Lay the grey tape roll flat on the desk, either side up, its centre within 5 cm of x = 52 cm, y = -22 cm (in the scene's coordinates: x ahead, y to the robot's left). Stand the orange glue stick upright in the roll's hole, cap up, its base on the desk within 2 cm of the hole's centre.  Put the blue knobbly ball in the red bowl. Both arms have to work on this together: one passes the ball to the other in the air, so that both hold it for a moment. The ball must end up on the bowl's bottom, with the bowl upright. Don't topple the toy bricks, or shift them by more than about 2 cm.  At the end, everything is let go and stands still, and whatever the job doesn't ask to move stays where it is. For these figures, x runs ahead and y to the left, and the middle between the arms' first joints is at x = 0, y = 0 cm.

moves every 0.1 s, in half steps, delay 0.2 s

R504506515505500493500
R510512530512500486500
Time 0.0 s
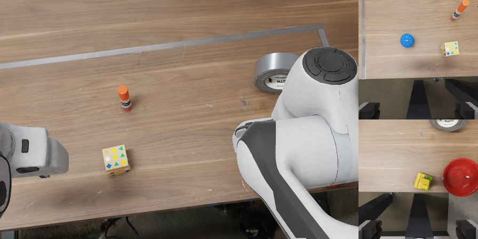C567 R550691314501600495599500514078e566601203 L429686300498600501600502509079e442602184

R518524553520500473500
R526536571524502461500
R529550577527502456500
R530558581527502456500
R528562581527500456500
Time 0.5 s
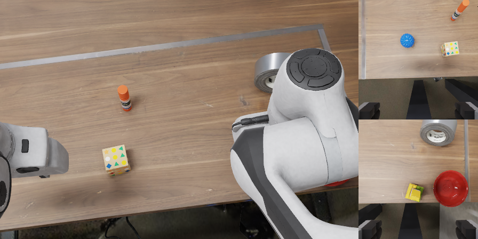C567 R552691320510599505598489515078e564601205 L429686300498600501600502509079e442602184

R528560581527500458500
R528558579526498460500
R526554581526496464500
R524552583527494468495
R521552584527492470495
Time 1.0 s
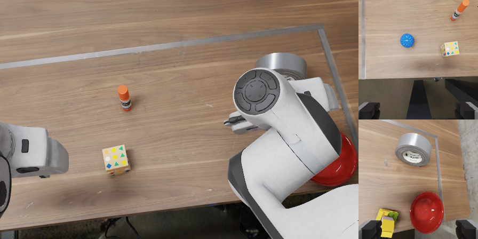C567 R558700335542587526589455510078e554597222 L429686300498600501600502509079e442602184

R519554584526490474500
R518558584526488478500
R518562584525484480500
R519566584527482480500
R519572586529480482500
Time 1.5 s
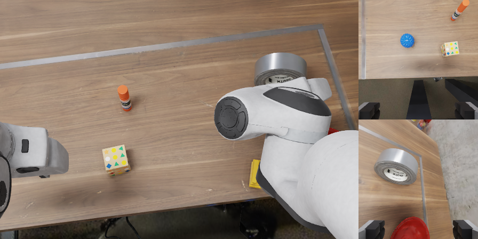C567 R563707349556569546575435505071e553596241 L429686300498600501600502509079e442602184

R519576586533478485500
R512562565524484491500
R511562558521484497495
R512556552521484497495
R515550549523482497500
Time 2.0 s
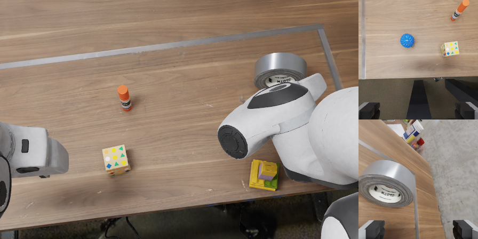C567 R567717361557551565566425502070e561599261 L429686300498600501600502509079e442602184

R513542534516488500505
R512540530514490502500
R510536528514490502500
R510532526514490502500
R511532522512492502500
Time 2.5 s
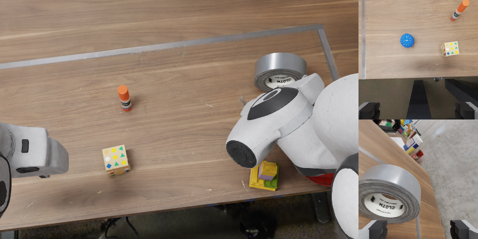C567 R568724368551541575564423499066e567604271 L429686300498600501600502509079e442602184

R509530520510494502500
R509528518510494502500
R507528517510492502500
R507528517510492503500
R508526513508496503500
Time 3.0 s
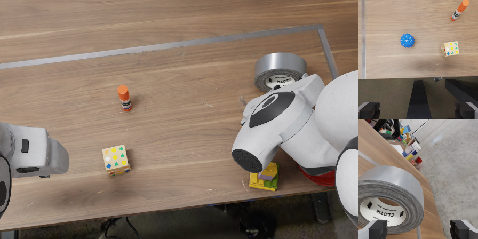C567 R569727371547535581563422497066e569607276 L429686300498600501600502509079e442602184

R506520511
R505516509
R503512509e516510513
R501510506
R501510506
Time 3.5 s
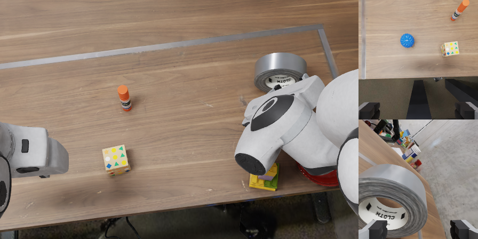C567 R570729372546533583563422496066e571609279 L429686300498600501600502509079e442602184

R501512504
R499510504
R500506502
hold
hold
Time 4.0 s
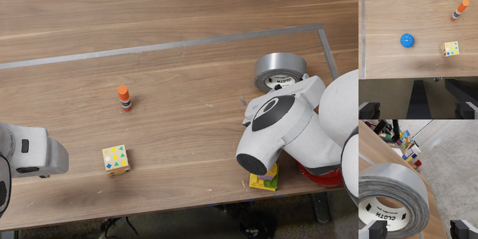C567 R571730373545532583564423495066e572609280 L429686300498600501600502509079e442602184

R498496500
R500496498
R500496498
R500496498
R500496498
R500496498
R500496498
R500496498
R500496498
R500496498
R500496498
R500496498
R500496498
R500496498
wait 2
R501500496
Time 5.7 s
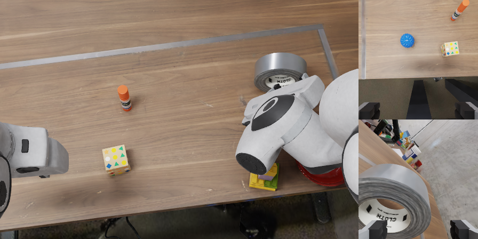C567 R570730373545532583564423495066e573610281 L429686300498600501600502509079e442602184

R501502496
R501502496
R505504505
R510506514
R518512527
R524514540498502500500
R527518549
R522522544
R518530543
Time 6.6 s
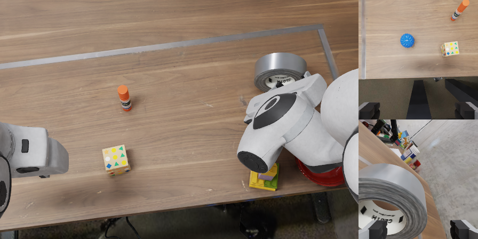C567 R572729375546531583564423494066e573610281 L429686300498600501600502509079e442602184

R516532541494500501500e537534536
R514534539e539536536
R514532539
R512530538496500499500
R510530538
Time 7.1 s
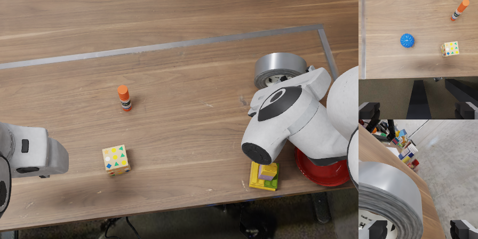C567 R575730379547531583564423493066e575612282 L429686300498600501600502509079e442602184

R506528537
R505526533
R504524527
R503522523
R503522519
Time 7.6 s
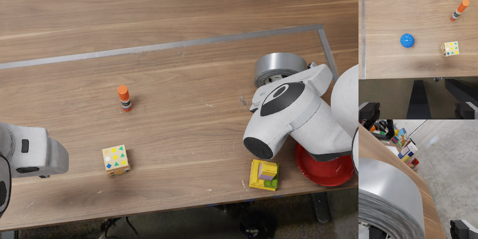C567 R577731382547531582564423492066e577614284 L429686300498600501600502509079e442602184

R503520519
R503520519
R504520517
R502518512
R501512508
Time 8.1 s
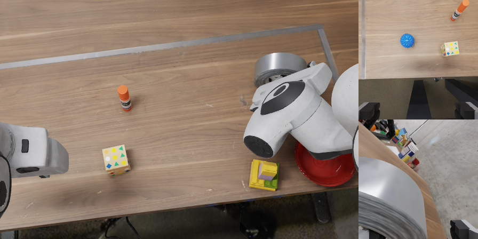C567 R577732383547531582563423493066e578614285 L429686300498600501600502509079e442602184

R497504504
R496496499
R496492497
R497492495
R499492496
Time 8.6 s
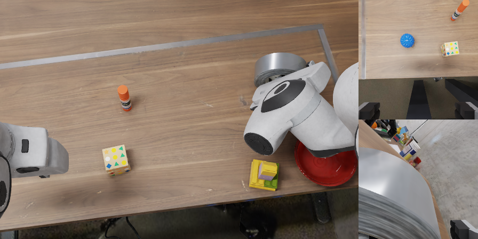C567 R577735385547533582564423494066e580617288 L429686300498600501600502509079e442602184

R501492496
R501492496
R503492494
R501492494
R501494494
R501496494
R501498492
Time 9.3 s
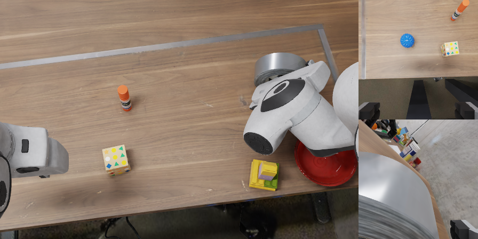C567 R577734385547532582564423494066e580617287 L429686300498600501600502509079e442602184

R501500492
R501502494
R501502496
hold
hold
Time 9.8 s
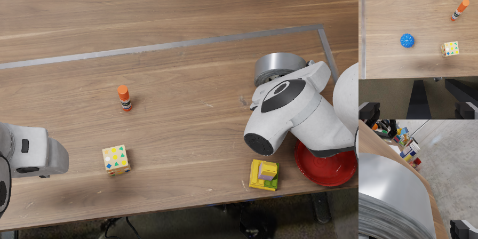C567 R577734384547533582564423494066e580616287 L429686300498600501600502509079e442602184

hold
hold
R502500500500502502460
R502500500500502502460
R502500500500502502460
R502498502500502500469
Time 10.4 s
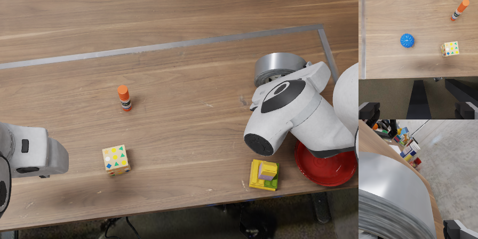C567 R577734384547533582564423495042e580616287 L429686300498600501600502509079e442602184

R501498504502502500469
R501498504502502500469
R499480504496502501490
R500464502491504503490
R494448501479504505490
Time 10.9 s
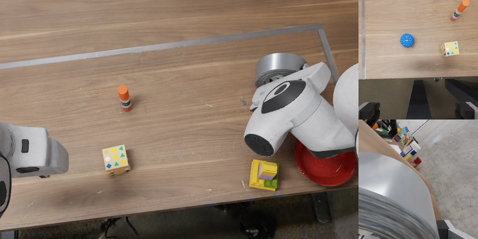C567 R577734384547533582564423495032e580616287 L429686300498600501600502509079e442602184

R490434502471502506490
R479440503465500507490
R472452500460500508490
R464478495456502509490
R461500492452502509490
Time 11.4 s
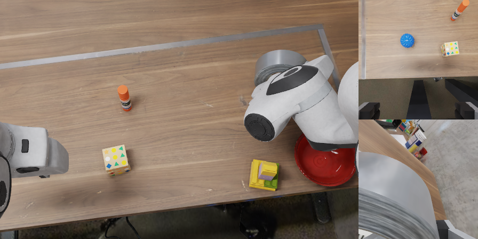C567 R576729382548549573568427504032e577611281 L429686300498600501600502509079e442602184

R459512492450500511490
R459518492450500511490
R458518494450500512490
R456518495450500512490
R456522497450500512490
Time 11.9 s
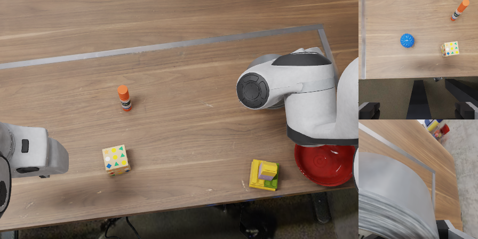C567 R569729377547573550574437523032e575609278 L429686300498600501600502509079e442602184

R456528499450498512490
R460536498448500512490
R464542498446500512490
R465546501445502514490
R467548503445502516490
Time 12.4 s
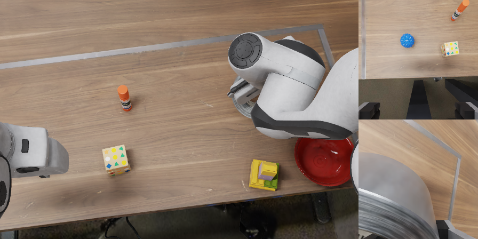C567 R562731373542587525579451537032e574609279 L429686300498600501600502509079e442602184

R467550503445502516490
R467550503443502518490e521570572
R465550503443502518490e517576573
R463548502443502518490
R463550502447502516490
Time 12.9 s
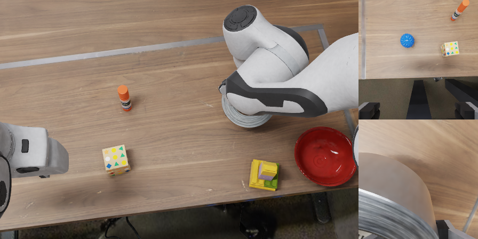C567 R556738369534593489585474546032e578617288 L429686300498600501600502509079e442602184

R465552503449502514490
R473554506460500512490
R481552507468498509490
R489546508476498509490
R495538507483498505490
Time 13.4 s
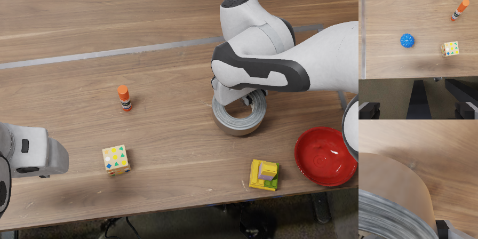C567 R550745367526589463588494548032e579628298 L429686300498600501600502509079e442602184

R499530508489498504490
R499526508491496503490
R499524506492496501490
R499526506494494501490
R499524506494494501490
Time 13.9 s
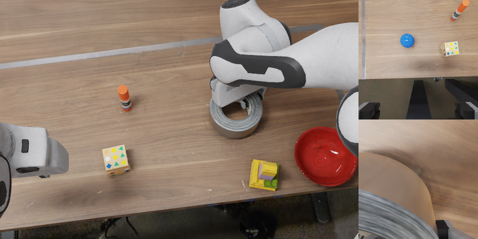C567 R549751367524587457588499547032e580634302 L429686300498600501600502509079e442602184

R499520508494494501490
R501516508496494501490
R500512510496494501490
R501512508496494501490
R501512508496494501490
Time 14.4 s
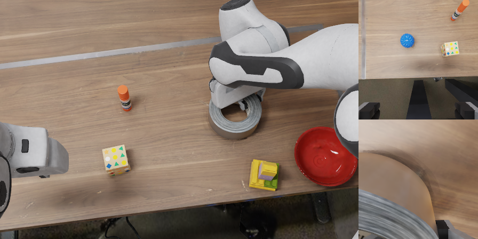C567 R549753367524587457588499547032e580635303 L429686300498600501600502509079e442602184

R501512506496496501490
R501508504
R502504502
hold
hold
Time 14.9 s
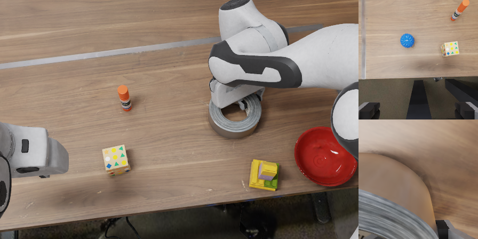C567 R549754368523587456587501548032e579637304 L429686300498600501600502509079e442602184

R502496498
R500496498
R500496498
R500496498
R500496498
R500496498
R500496498
R500496498
R500496498500500498524 L497510506500504500500
R500496498500500498524 L494520513500508500500
R500496498500500498524 L491530519500512500500
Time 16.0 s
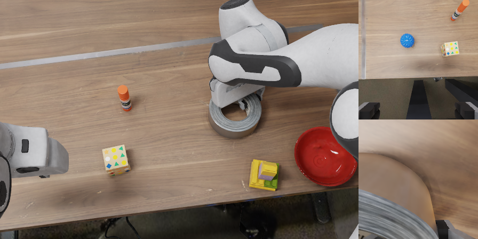C567 R549754368523586455587501549032e579638304 L429686300498600501600502509079e442602184

R500500498500500498506 L488540524500516500500
R498486500 L483552530498518500500
R498472500 L480562535496522499500
R488446502502504500500 L479568541496524501500
R477424505504508503500 L479572543496526501500
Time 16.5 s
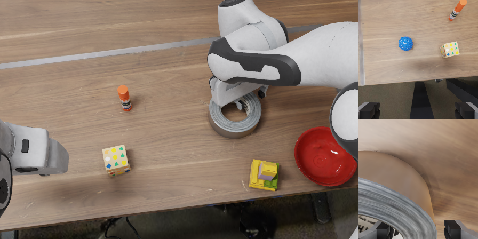C567 R549752368525586456587500549053e579636303 L428689303499600502600501502079e441601188

R455420505508518503500 L481570546496526501500
R439424503512528502500 L483568546496526499500
R450450498510528502500 L488550539498520500500
R440468493510532500500 L486546538498520502500
R431480487512536500500 L486542538498520502500
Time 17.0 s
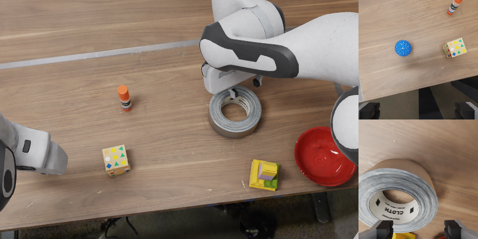C567 R542739371523588458589498545053e576630300 L424700309499600501599501488079e439597201

R429488487512538500500 L486540536498518502500
R419486490516540500500e470476487 L486544538498520502500
R414482491518542499500e464472484 L486548540498520502500
R422480492516538498500 L486546538498520502500
R422478492516540498500 L486550538498520502500
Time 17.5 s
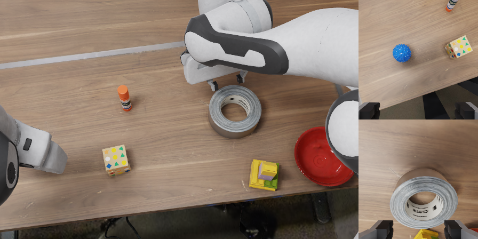C567 R529733371515591462596495527053e573627299 L422706313499600501598501478079e437595211

R422476494518542499500 L484552540498520502500
R432482496516540498500 L484548538498518502500
R426484495518542499500 L484550540498520502500
R420486494518544499500 L484550540498520502500
R428490493516540500500 L486546538498518500500
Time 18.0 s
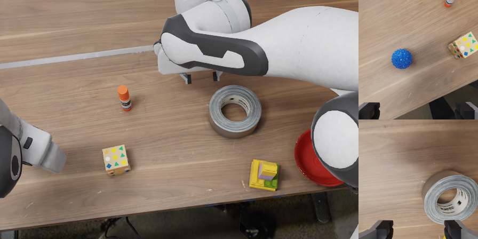C567 R514727371509595469600492506053e567623296 L420713318499600501595501468079e435595221

R422494492516540500500 L486550538498518500500
R418500493518542501500 L486552540498520500500
R426504495516540500500 L488548539500518500500
R422510496516542500500 L490550541500518500500
R421516498516542500500 L490552541500518498500
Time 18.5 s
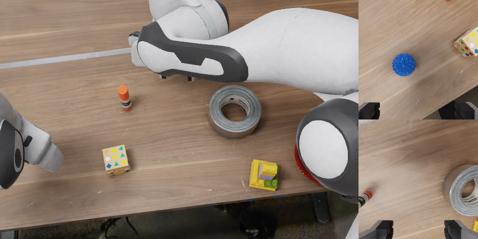C567 R498723370504597478598492484053e561622295 L418720322499600501590502457079e434596231

R429518501516540500500e452500495 L490550539498516498500
R425520503516540500500e448504496 L488552539498516498500
R424518505516540500500 L488552539498516498500
R426514507516540500500 L488548539500516498500
R448510508512532502500 L491538531500512498500
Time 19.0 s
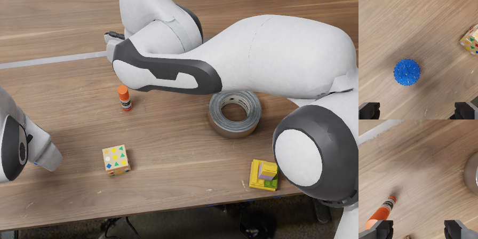C567 R482725369501599488593494464053e554622295 L416727327498600500585502448079e433598241

R458510512510528502500 L492534527500510498500
R467512515508524501500 L492530523500508498500
R469514516508524501500 L492528523500508498500
R469516516508522501500 L493526521500506498500
R472518514508520501500 L491524519
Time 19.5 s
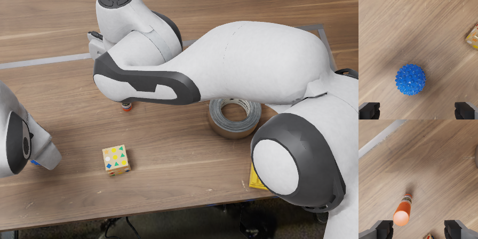C567 R472725368500600494586497450053e547622294 L415732331498600500581501442079e433601248

R474520514508516501500 L491524519500504498500
R477522517506516501500 L491522517
R477522517506514499500 L491522517502504498500
R477522519506514499500 L491522517
R481524517506512501500 L492520515502504498500
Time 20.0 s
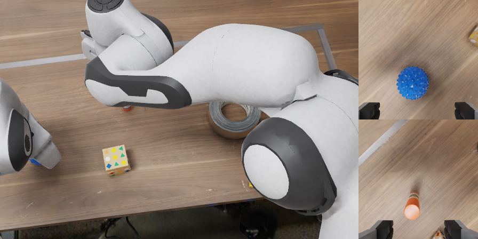C567 R468725368500600497582498443053e544622293 L414734332498600499579501439079e433602251

R485526518504510501500 L494518513
R491526519504510501500 L494514511
R495526519504508501500 L494512511
R495526519504508503500 L495512509
R495526517504508503500 L495512509
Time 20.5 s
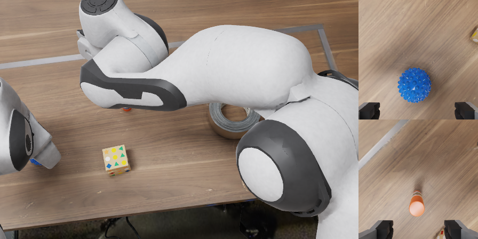C567 R466724368500600498581499441053e543623293 L414736333498600500578501438079e432603253

R494524513502506502500 L495512507
R495518509 L497510506
R495508505 L499506504
R497498504
R500492500
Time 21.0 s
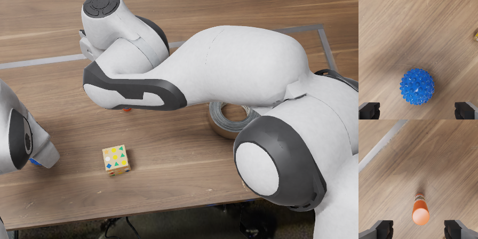C567 R465728370499600499579500439053e542625295 L413737334499600500578501438079e432604254

R502492498 L502496500
R503494496 L500496498
R505496495 L500496498
R505496495 L500496498
R505496495 L500496498
R505496495 L500496498
R505496495 L500496498
R505496495 L500496498
R505498495 L500496498
R505498495 L500496498
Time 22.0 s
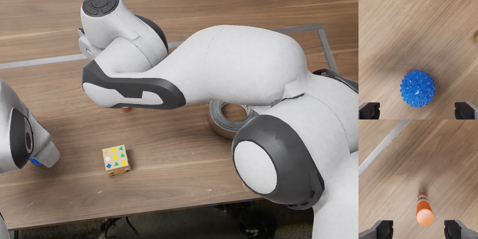C567 R464728371499600500579501438053e542626296 L413738334499600500578501438079e432604255

R505500495 L500496498
R505500495 L500496498
R503500496 L500496498
L500496498
L500496498
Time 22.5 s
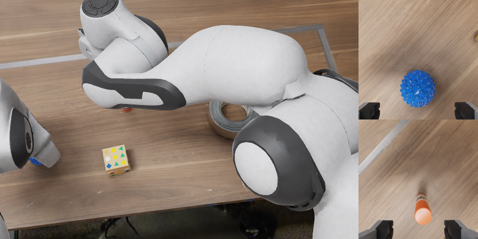C567 R465728370499600500579500439053e542625295 L413738334499600500578501438079e432604255

L501496496
L501498496
L501498496
L501500496
L501500494
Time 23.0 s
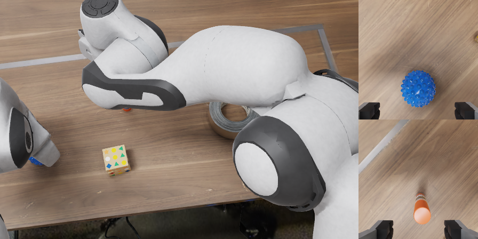C567 R465727370500600500579500439053e542625295 L413737335499600501578501438079e432604255

L501500494
L501500494
L501500496
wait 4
R500516500 L500516500
R500530498 L500532500
R501552496 L502554502
R500566498 L501570506
R496572501 L500578512
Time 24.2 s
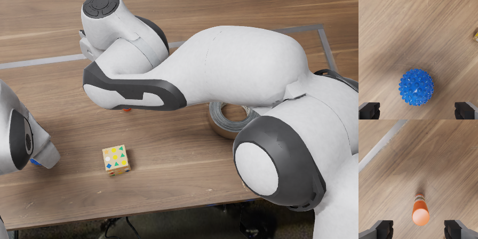C567 R466728370500600499579499439053e542625295 L414738333499600500578501438079e432604255

R491558505 L498570516
R489552506 L497566518
R487542506 L497558522
R487538506 L496552524
R489536506 L496548526
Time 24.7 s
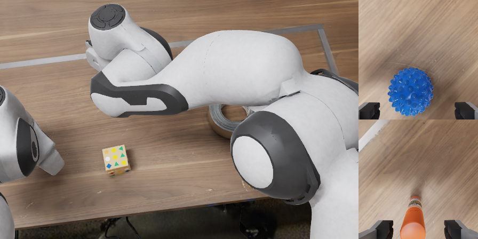C567 R467737369500600498579499438053e542628298 L414745332499600499579500438079e431607260

R489536506 L496546526
R489536506 L496546526
R489536506 L496548526
R489534506 L496546526
R489528506 L496542526
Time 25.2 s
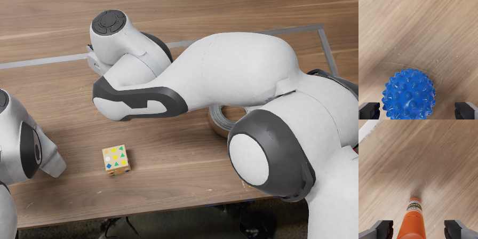C567 R467741368500600498579499438053e542630299 L414749332499600499579500438079e431609263

R489522508 L496536526
R489518508 L496530526
R489516508 L496528524
R489516508 L496526524
R489516508 L497526520
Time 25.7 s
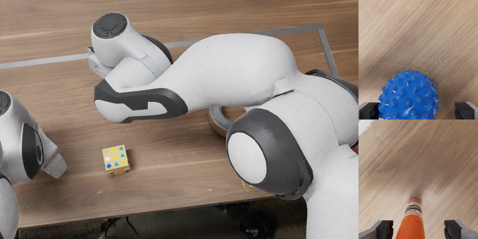C567 R467743368500600498579499438053e541631299 L414752332499600499579500438079e430611265

R489514506 L498524512
R491510507 L499516506
R493506507 L500506502
R497500508
R497496508 L500490498
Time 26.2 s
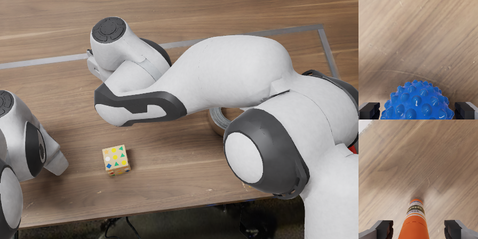C567 R466745368499600499579500439053e541632300 L414756335499600500578501438079e430613269

R499496506 L501490496
L501490496
L501490494
L501490494
L501490494
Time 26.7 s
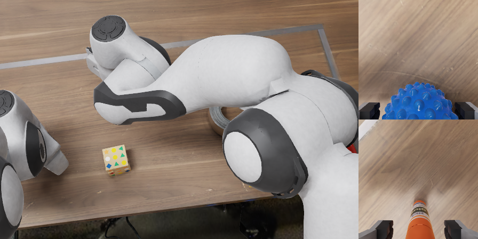C567 R466745370499600500579501438053e540632300 L413756335499600500578501438079e430614270

L501490494
L501492494
L503496492
L503498490
L501500492
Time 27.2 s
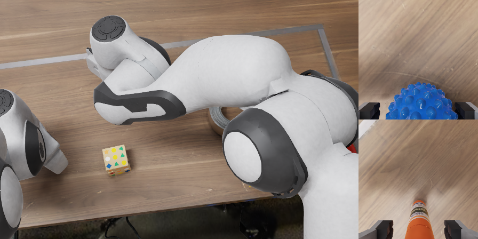C567 R466745369499600500579501438053e540633300 L413755336499600501578502438079e430614269

L501500496
hold
hold
hold
R500500498500500500460 L500500500498500500460
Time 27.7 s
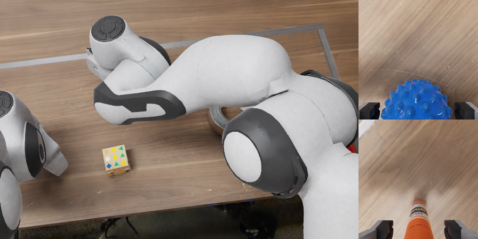C567 R466745369499600500579500438053e540633300 L414755335499600501578501438079e430613268

R500500498500500500460 L500500500498500500460
R500500498500500500461 L500500502498500500460
R500500498500500500475 L500500502500500500460
R500500498500500500475 L499500504500500500460
R500500498500500500475 L499500504500500500460
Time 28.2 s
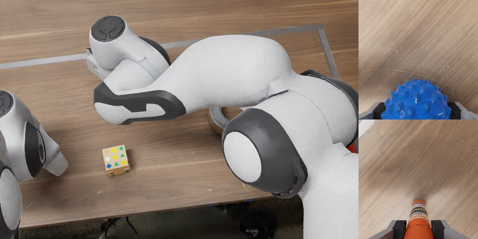C567 R466745369499600500579500438025e540633300 L414755334499600500578501438056e430613268

R500472500 L499480504
R500446500 L499460504
R514414498 L511436506501500494490
R527386494 L521418509502500488490
R556392490 L537418510503500478490
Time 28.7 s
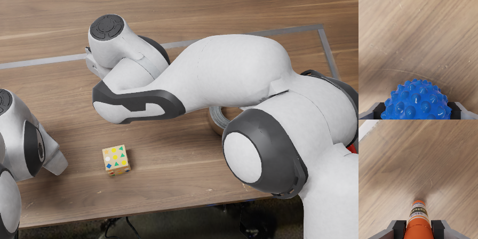C567 R465743370500600500579500439025e541631299 L414753335500600500578500438056e430612267

R582410482 L549424512506500473490
R585442475 L543446507506500477490
R596468468495498503490 L543460507504500476490
R599484465495498503490 L543470507504500476490
R602488465495498505490 L549472510502500472490
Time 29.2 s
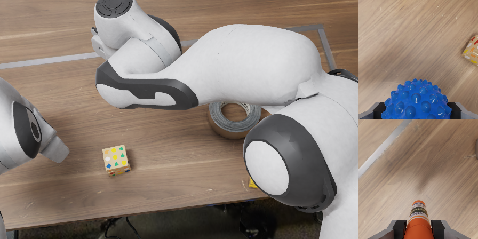C567 R472728372501600502578501438025e545623294 L420739337512599502578492438056e430606258

R578490469497498506490 L533480509503500480490
R580488470497498506490e526454451 L534478513503498478490
R582484468499498506490e524452447 L538476516504498476490
R592484468499496506490 L546470517504498472490
R577484473 L534478515503498480490
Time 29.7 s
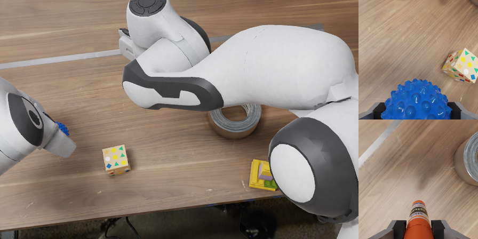C567 R489726370502600499578498438025e553616289 L430733338529596504575480437056e430604254

R585484475 L534476515503498478490
R589484473 L538474516504498476490
R597486472 L544470517502498472490
R577488473 L530478513503498480490
R581486474 L532478513503498478490
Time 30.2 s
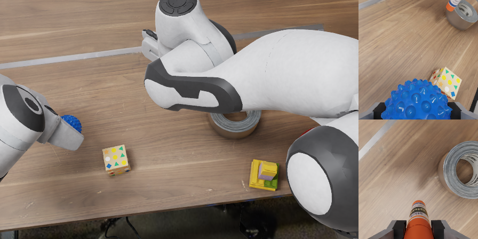C567 R503725368501600499579498438025e557612284 L438728341544590506571470436056e431603252

R583486472 L536476514504498476490
R593486472 L544472515502498472490
R575486473 L530480513501498480490
R579490474 L534476515502498476490
R583492472 L542474517502498472490
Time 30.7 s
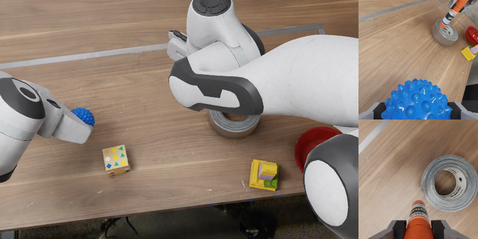C567 R518724367501600498579498439025e561608279 L447722343558581508565460435056e431603252

R579494472 L542474517502498472490
R579508474 L552468520503498466490
R573520475 L561464524504496462490
R550520477 L546476519503496470490
R531536481 L547476521503498470490
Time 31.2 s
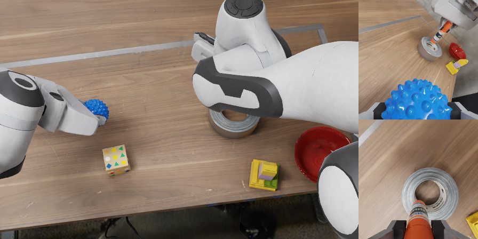C567 R531724365501600498579498439025e564606275 L456715345572568510556450434056e431602252

R519550485 L553474522501498466490
R510544487 L541484521500498472490
R507556491 L543488523500498472490
R505560495 L541492522498498471490
R503560496e497520532 L541494524499498469490
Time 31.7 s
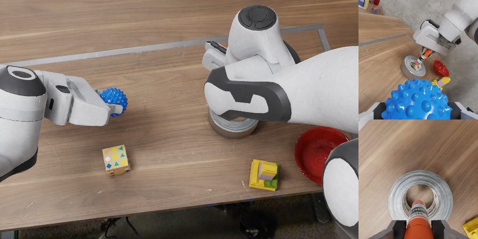C567 R536730363500600498579499438025e565606276 L467707348585552512545442432056e431602252

R501546496e494516525 L527506522497498477490
R501540496 L521510521497498481490
R500530498 L519512521496498483490
R502526500 L519512519496498483490
R504524501 L517514519496498485490
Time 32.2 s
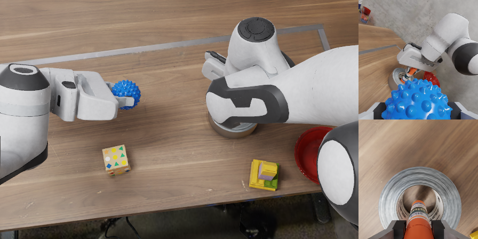C567 R536739363499600498580499440025e565610281 L475701349591539513536438430056e431603253

R504524501 L515516519496498485490
R502524500 L511516518496498487490
R502524502 L511518518496498487490
R500524502 L511518518496498487490
R502520502 L508520515496498489490
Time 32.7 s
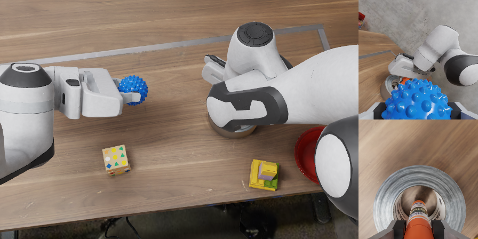C567 R537742362500600498580499440025e566611283 L478698351594531513531436429056e431604254

R502514502 L504524515493498493490
R501510504 L498526512493498495490
R501506504 L496528512492498497490
R501506504 L496528512494498497490
R501506504 L496528512494498497490
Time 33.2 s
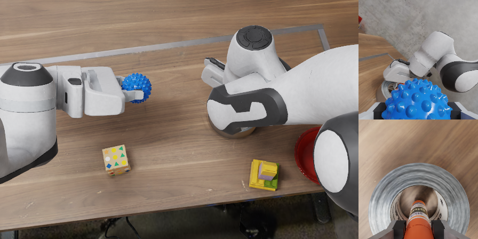C567 R537744362500600498580499440025e566612285 L480697351595527513528436429056e430604255

R502506502 L498526512494498497490
R502504500 L498520510
R500504500 L501512508
R500500498500502500533 L501502504
R500500498500500500533
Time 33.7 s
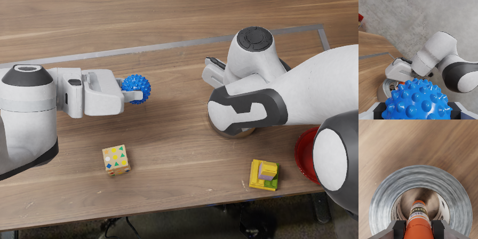C567 R537745363499600499579500439025e566612285 L480701352596526513527433431056e429606258

R500498498500500500532 L500494498
R500498498500500500511 L499496496
L497498493
L497498493
L499498494
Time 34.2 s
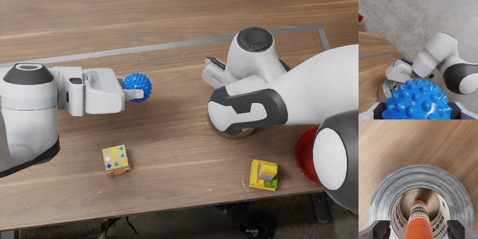C567 R537745363499600499579500439057e566613285 L480701353596525513527433431056e428607259

L499496494
L499496492
L499496492
L499498492
L499500492
L501500494
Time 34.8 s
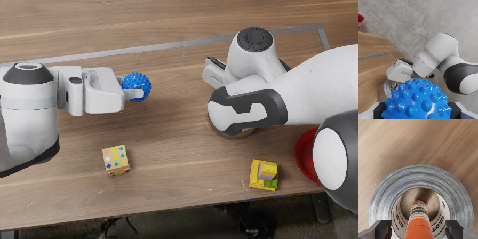C567 R537745363499600499579500439056e566613285 L480701353596526513528434431056e428607259

hold
hold
hold
hold
hold
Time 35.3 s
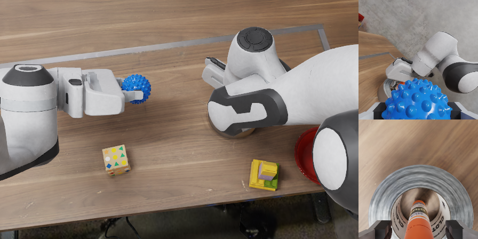C567 R537745363499600499579500439056e566612285 L480701352595527513528434431056e429606258

R500478498
R500456498
R498424498
R495398493499500504500
R486392488496498514500
R480396483495496521500
R471418479493496531505
R461438478492496541505
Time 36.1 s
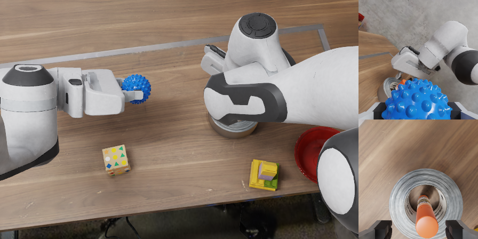C567 R534732364496600500578503437056e565607278 L480701352595527513528433431056e429606258

R453452479491496547505
R448460480492494551500
R446460482492494553505
R444458483494494554500
R442454485494494554505
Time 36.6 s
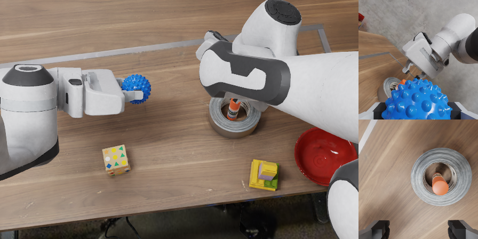C567 R526721361470595496574521436062e565603270 L480701352595527513528433431056e429606258

R439448489494496554500
R436444492495496556505
R436440496495496558500
R436438498497496558505
R435438500499496559500e511504508
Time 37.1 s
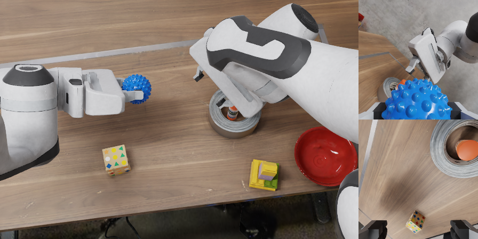C567 R515715357443581491565539434067e566602269 L480701352596527513528433431056e429606258

R433438502499496561505
R433440504499496561500
R434440506498498562505
R434440508498498564500
R434440510500500567505
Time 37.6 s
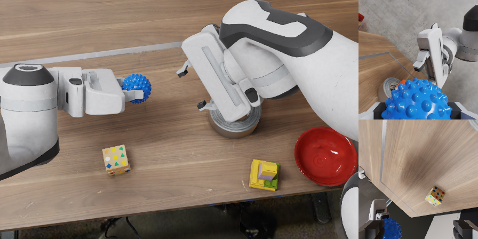C567 R504707353421559488550554432072e568602268 L480700353595527513528433431056e429606258

R433440512500500567500
R451452517502500553500
R470464522502500537500
R484472526504502525500
R490472527507502519500
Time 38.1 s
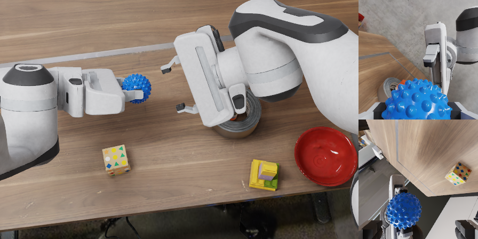C567 R494700350407534486534563430076e571604271 L480700353595527513528433431056e429606258

R490472525507502517500
R490472523507502517500
R491478519506500515500
R496488514502500510500
R497496508
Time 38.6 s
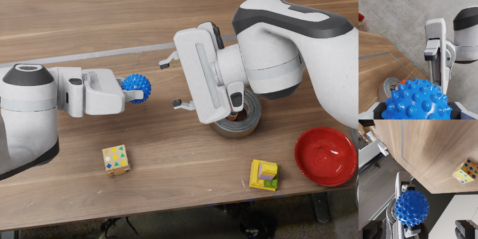C567 R493698352405528486530566431076e573605273 L480701353595527513528433431056e429606258

R500502502
hold
hold
hold
hold
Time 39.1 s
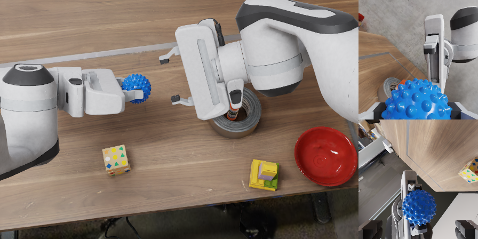C567 R493697354404524487526568431076e575607275 L480701353595527513528433431056e429606258

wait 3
R486504496
R471508493
R451514492
R439520491
R436524492
R452522495
R462522498
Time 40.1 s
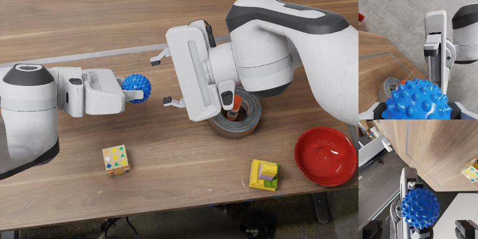C567 R487697353404525486527568432076e574607276 L480701353596526513528433431056e429606258

R469520503
R471520506
R471520506
R471518506
R471516508
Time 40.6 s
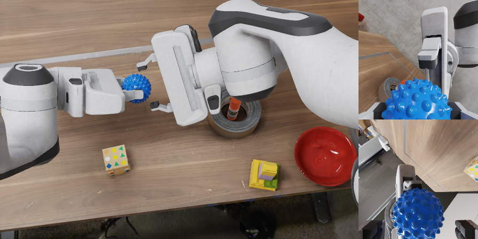C567 R481699351404526486528567431076e572608278 L480701353596526513528433431056e429606258

R471514508
R472514508
R476512509
R482512509
R488510510
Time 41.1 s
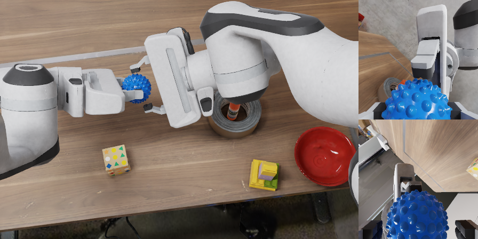C567 R478700350404525486528567431076e572609279 L480701353596526513528433431056e429606258

R490510511
R491510509
R491510509
R491510507
R493508505
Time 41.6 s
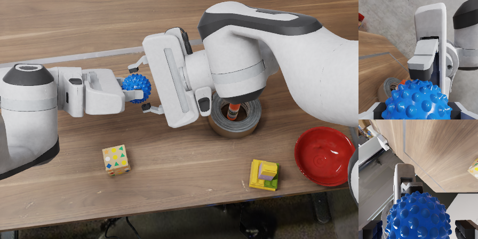C567 R477700351404525486528567431076e572609280 L480701353596526513528433431056e429606258

R495504503500500500460
R500502502500500500460
R502500500502500498460
R504498501502500498460
R504498501502500498460
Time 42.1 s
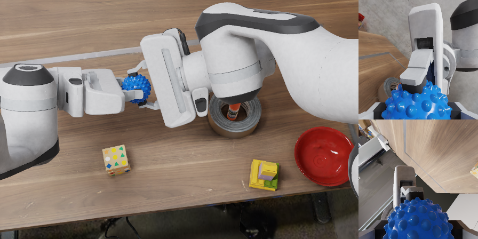C567 R475701351404525487527567431056e572611282 L480701353595527513528433431056e429606258

R504498501502500498460
hold
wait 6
L500502498500500500523
L498502498500500500523
L498502498498500500523
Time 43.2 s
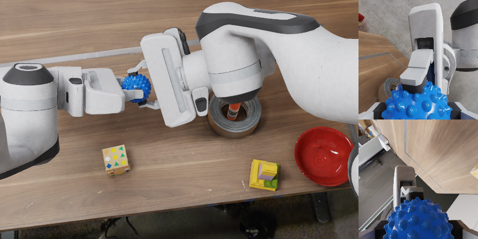C567 R475701352404525487527568432056e572611282 L480701353596526513528434431056e429606258

L498502498498500500506
R497500493 L498502498
R495500493 L498502498
R495500493
R495500493
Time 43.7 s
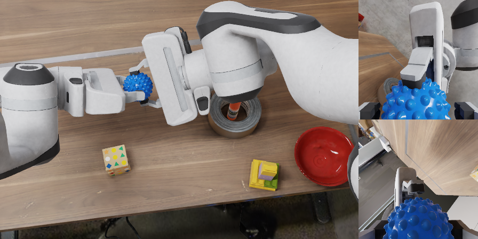C567 R476701352404526488527569433056e572610281 L480701353596526513528433431078e429606258

R497500493
R518496499 L482494497
R542490502 L466490495
R571492501497500495490 L447484492
R598496497500498488490 L432478492
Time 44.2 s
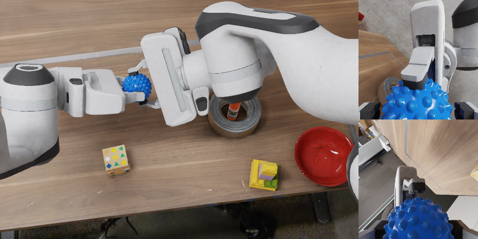C567 R476701352404526487527569433056e572610281 L480701353596527513528433431078e428606258

R601502491500496484490 L432472492
R604510482504492476490 L432468492
R601518475505490470490 L437464490
R598524470505490466490 L439462491
R598528469505490464490 L439460491
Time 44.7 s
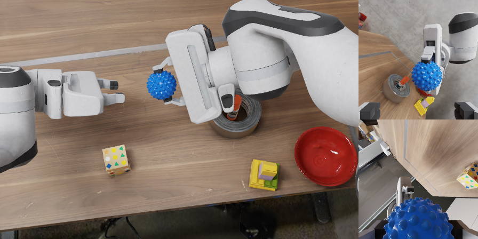C567 R491701353406530488531569434056e573607276 L469701351596526512527432432078e426606257

R600530467508490463490 L439460491
R602532465508490463490 L437462490
R577522471504492472490 L455468493
R577524473505492470490 L455468493
R581526472505490468490 L453468493
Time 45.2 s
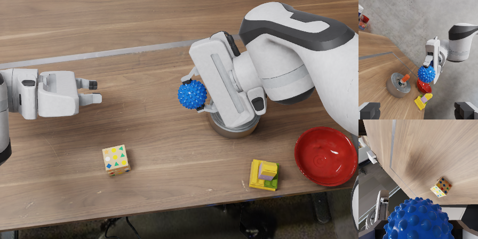C567 R507706350414549486546565439056e570603268 L458697350596526512527432432078e424605255

R594532470507488465490 L444464493
R574526477506492473490 L454468495
R578528478507494471490 L470470497
R585532477509492469490 L486476498
R597538474509490465490 L498478500
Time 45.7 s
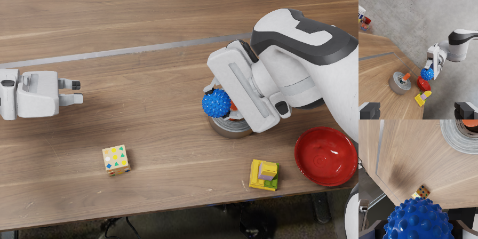C567 R520710346423562485558559444056e567600263 L450695349596526513527432432078e422605253

R576530477508492473490 L498480500
R579530476509490471490 L498480500
R585532475511488469490 L498480500
R597536472511486465490 L498486498
R576528477510490473490 L498492498
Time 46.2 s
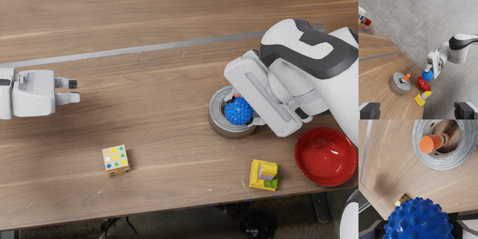C567 R533715343434574486568550447056e565599260 L449694349596526513527432432078e422604253

R581528476510490473490
R585530475511488469490 L500504498
R597534472511486465490 L501506496
R576528477508488473490 L501506496
R579528476508488473490 L500506498
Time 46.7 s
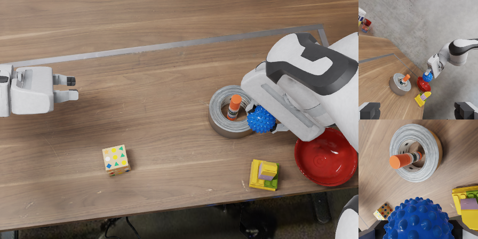C567 R546719341446584488577542452056e564598257 L449692349595527513528433431078e423604251

R585530477509486471490 L500504498
R597534474511484467490
R574526477508488475490
R577528475508488473490
R583528476509486471490
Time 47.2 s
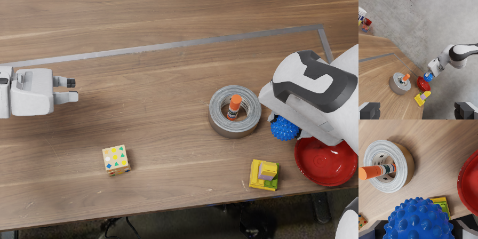C567 R560724338462592491585530457056e564598255 L448692348595527513528433432078e423604251

R595532474509486465490
R572524477506488475490
R572528477506490475490
R576532479506490473490
R578536480509490471490
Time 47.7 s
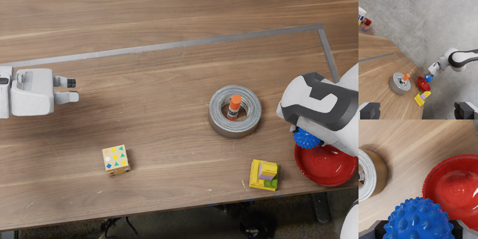C567 R575729334479598495591518463056e565597255 L449692348596527513528433432078e423604251

R574554481506492473490
R565568484506492477490
R540562492504494486490
R518574499
R506576503
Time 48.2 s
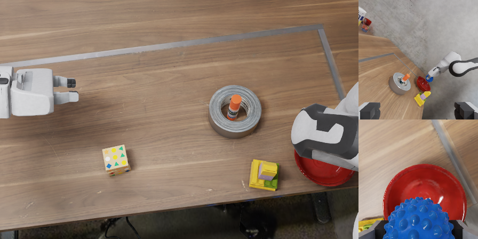C567 R589733331498600498595501468056e568598255 L449692348596527513528433432078e423604251

R499576506e565534565
R495560509e548530554
R490554513
R491546517
R493544517
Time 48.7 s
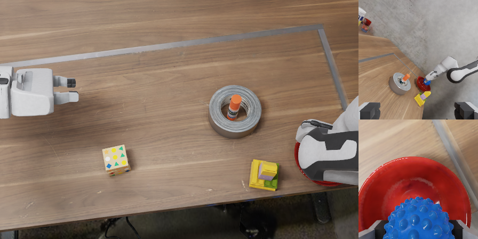C567 R593744328500600499595500468056e578601262 L449692348596527513528433431078e423604251

R496542516
R496544516
R496544514
R496544516
R496542514
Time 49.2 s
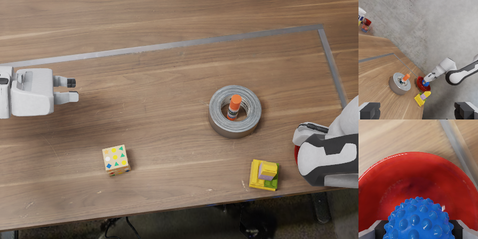C567 R592748329500600499595500468056e580604266 L449692348596527513528433431078e423604251

R496536514
R496530514
R496524514
R496522514
R494520511
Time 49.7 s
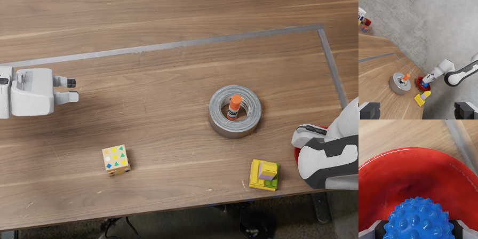C567 R592751329500600499595500468056e582605269 L449692348596527513528433431078e423604251

R497516508
R497510504500500500514
R500504502500500500514
R500498500500500498514
R500494500
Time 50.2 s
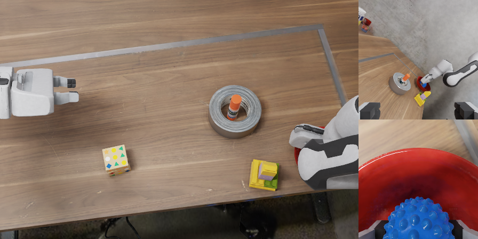C567 R592754331499600499595501469061e585608272 L449692348596527513528433431078e423604251

R500492498
R500492498
R501494496
R503494496
R503494496
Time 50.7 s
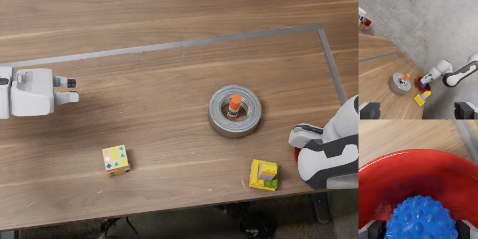C567 R592754331499600499595501469068e585608273 L449692348596526513528433431078e423604251

R501492496
R501494496
R499494496
R499496496
R497498493
R497500493
R497500493
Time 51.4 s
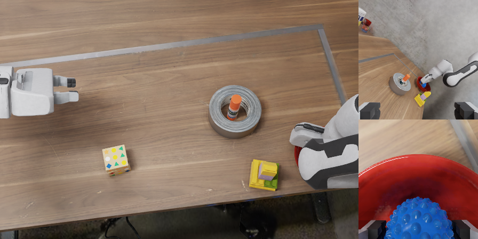C567 R592753331500600500595500469068e584608272 L449692348596526513528433431078e423604251

R499500496
hold
hold
hold
hold
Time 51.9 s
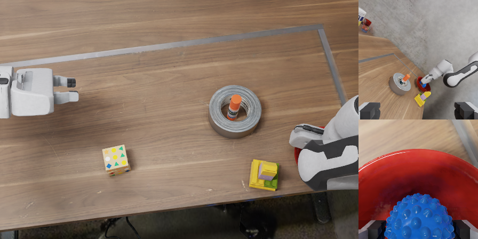C567 R592753331500600499595500469068e584607271 L449692348596526513528433431078e423604251

R500476500
R500454500
R500412500
R502378498
R505354493
R508344489
R506386485503496496500
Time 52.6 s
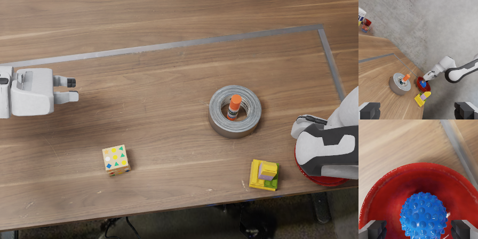C567 R591743332498600498594501467068e578602264 L449692348596526513528433431078e423604251

R504432486502496498500
R502476488
R499504494501496504500
R498514500503496507500
R499512506503496507500
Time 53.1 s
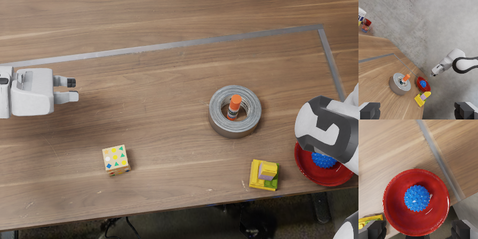C567 R592724330503600498594497467068e560596248 L449692348596526513528433431078e423604251

R501510508503496507500
R500508510503496505500
R500506510
R498504510
R499500508
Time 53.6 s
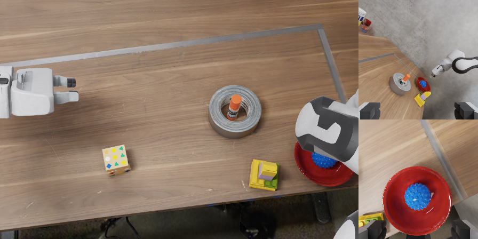C567 R592726330500600499595500469068e561596249 L449692348596526513528433431078e423604251

R499498506
R501496506
R501496504
R502496502
hold
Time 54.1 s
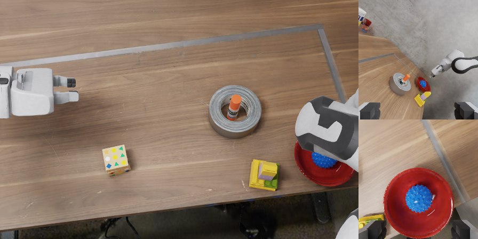C567 R592726331500600500595500469068e562596250 L449692348596526513528433431078e423604251

hold
hold
hold
hold
hold
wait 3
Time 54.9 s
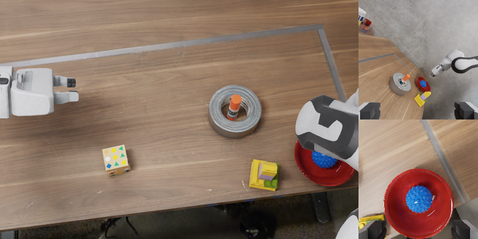C567 R592726331499600500595500469068e562596250 L449692348596526513528433431078e423604251

hold
hold
hold
hold
hold
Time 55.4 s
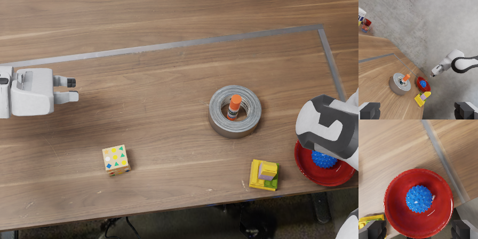C567 R592726331499600500595500469068e562596250 L449692348596526513528433431078e423604251

done
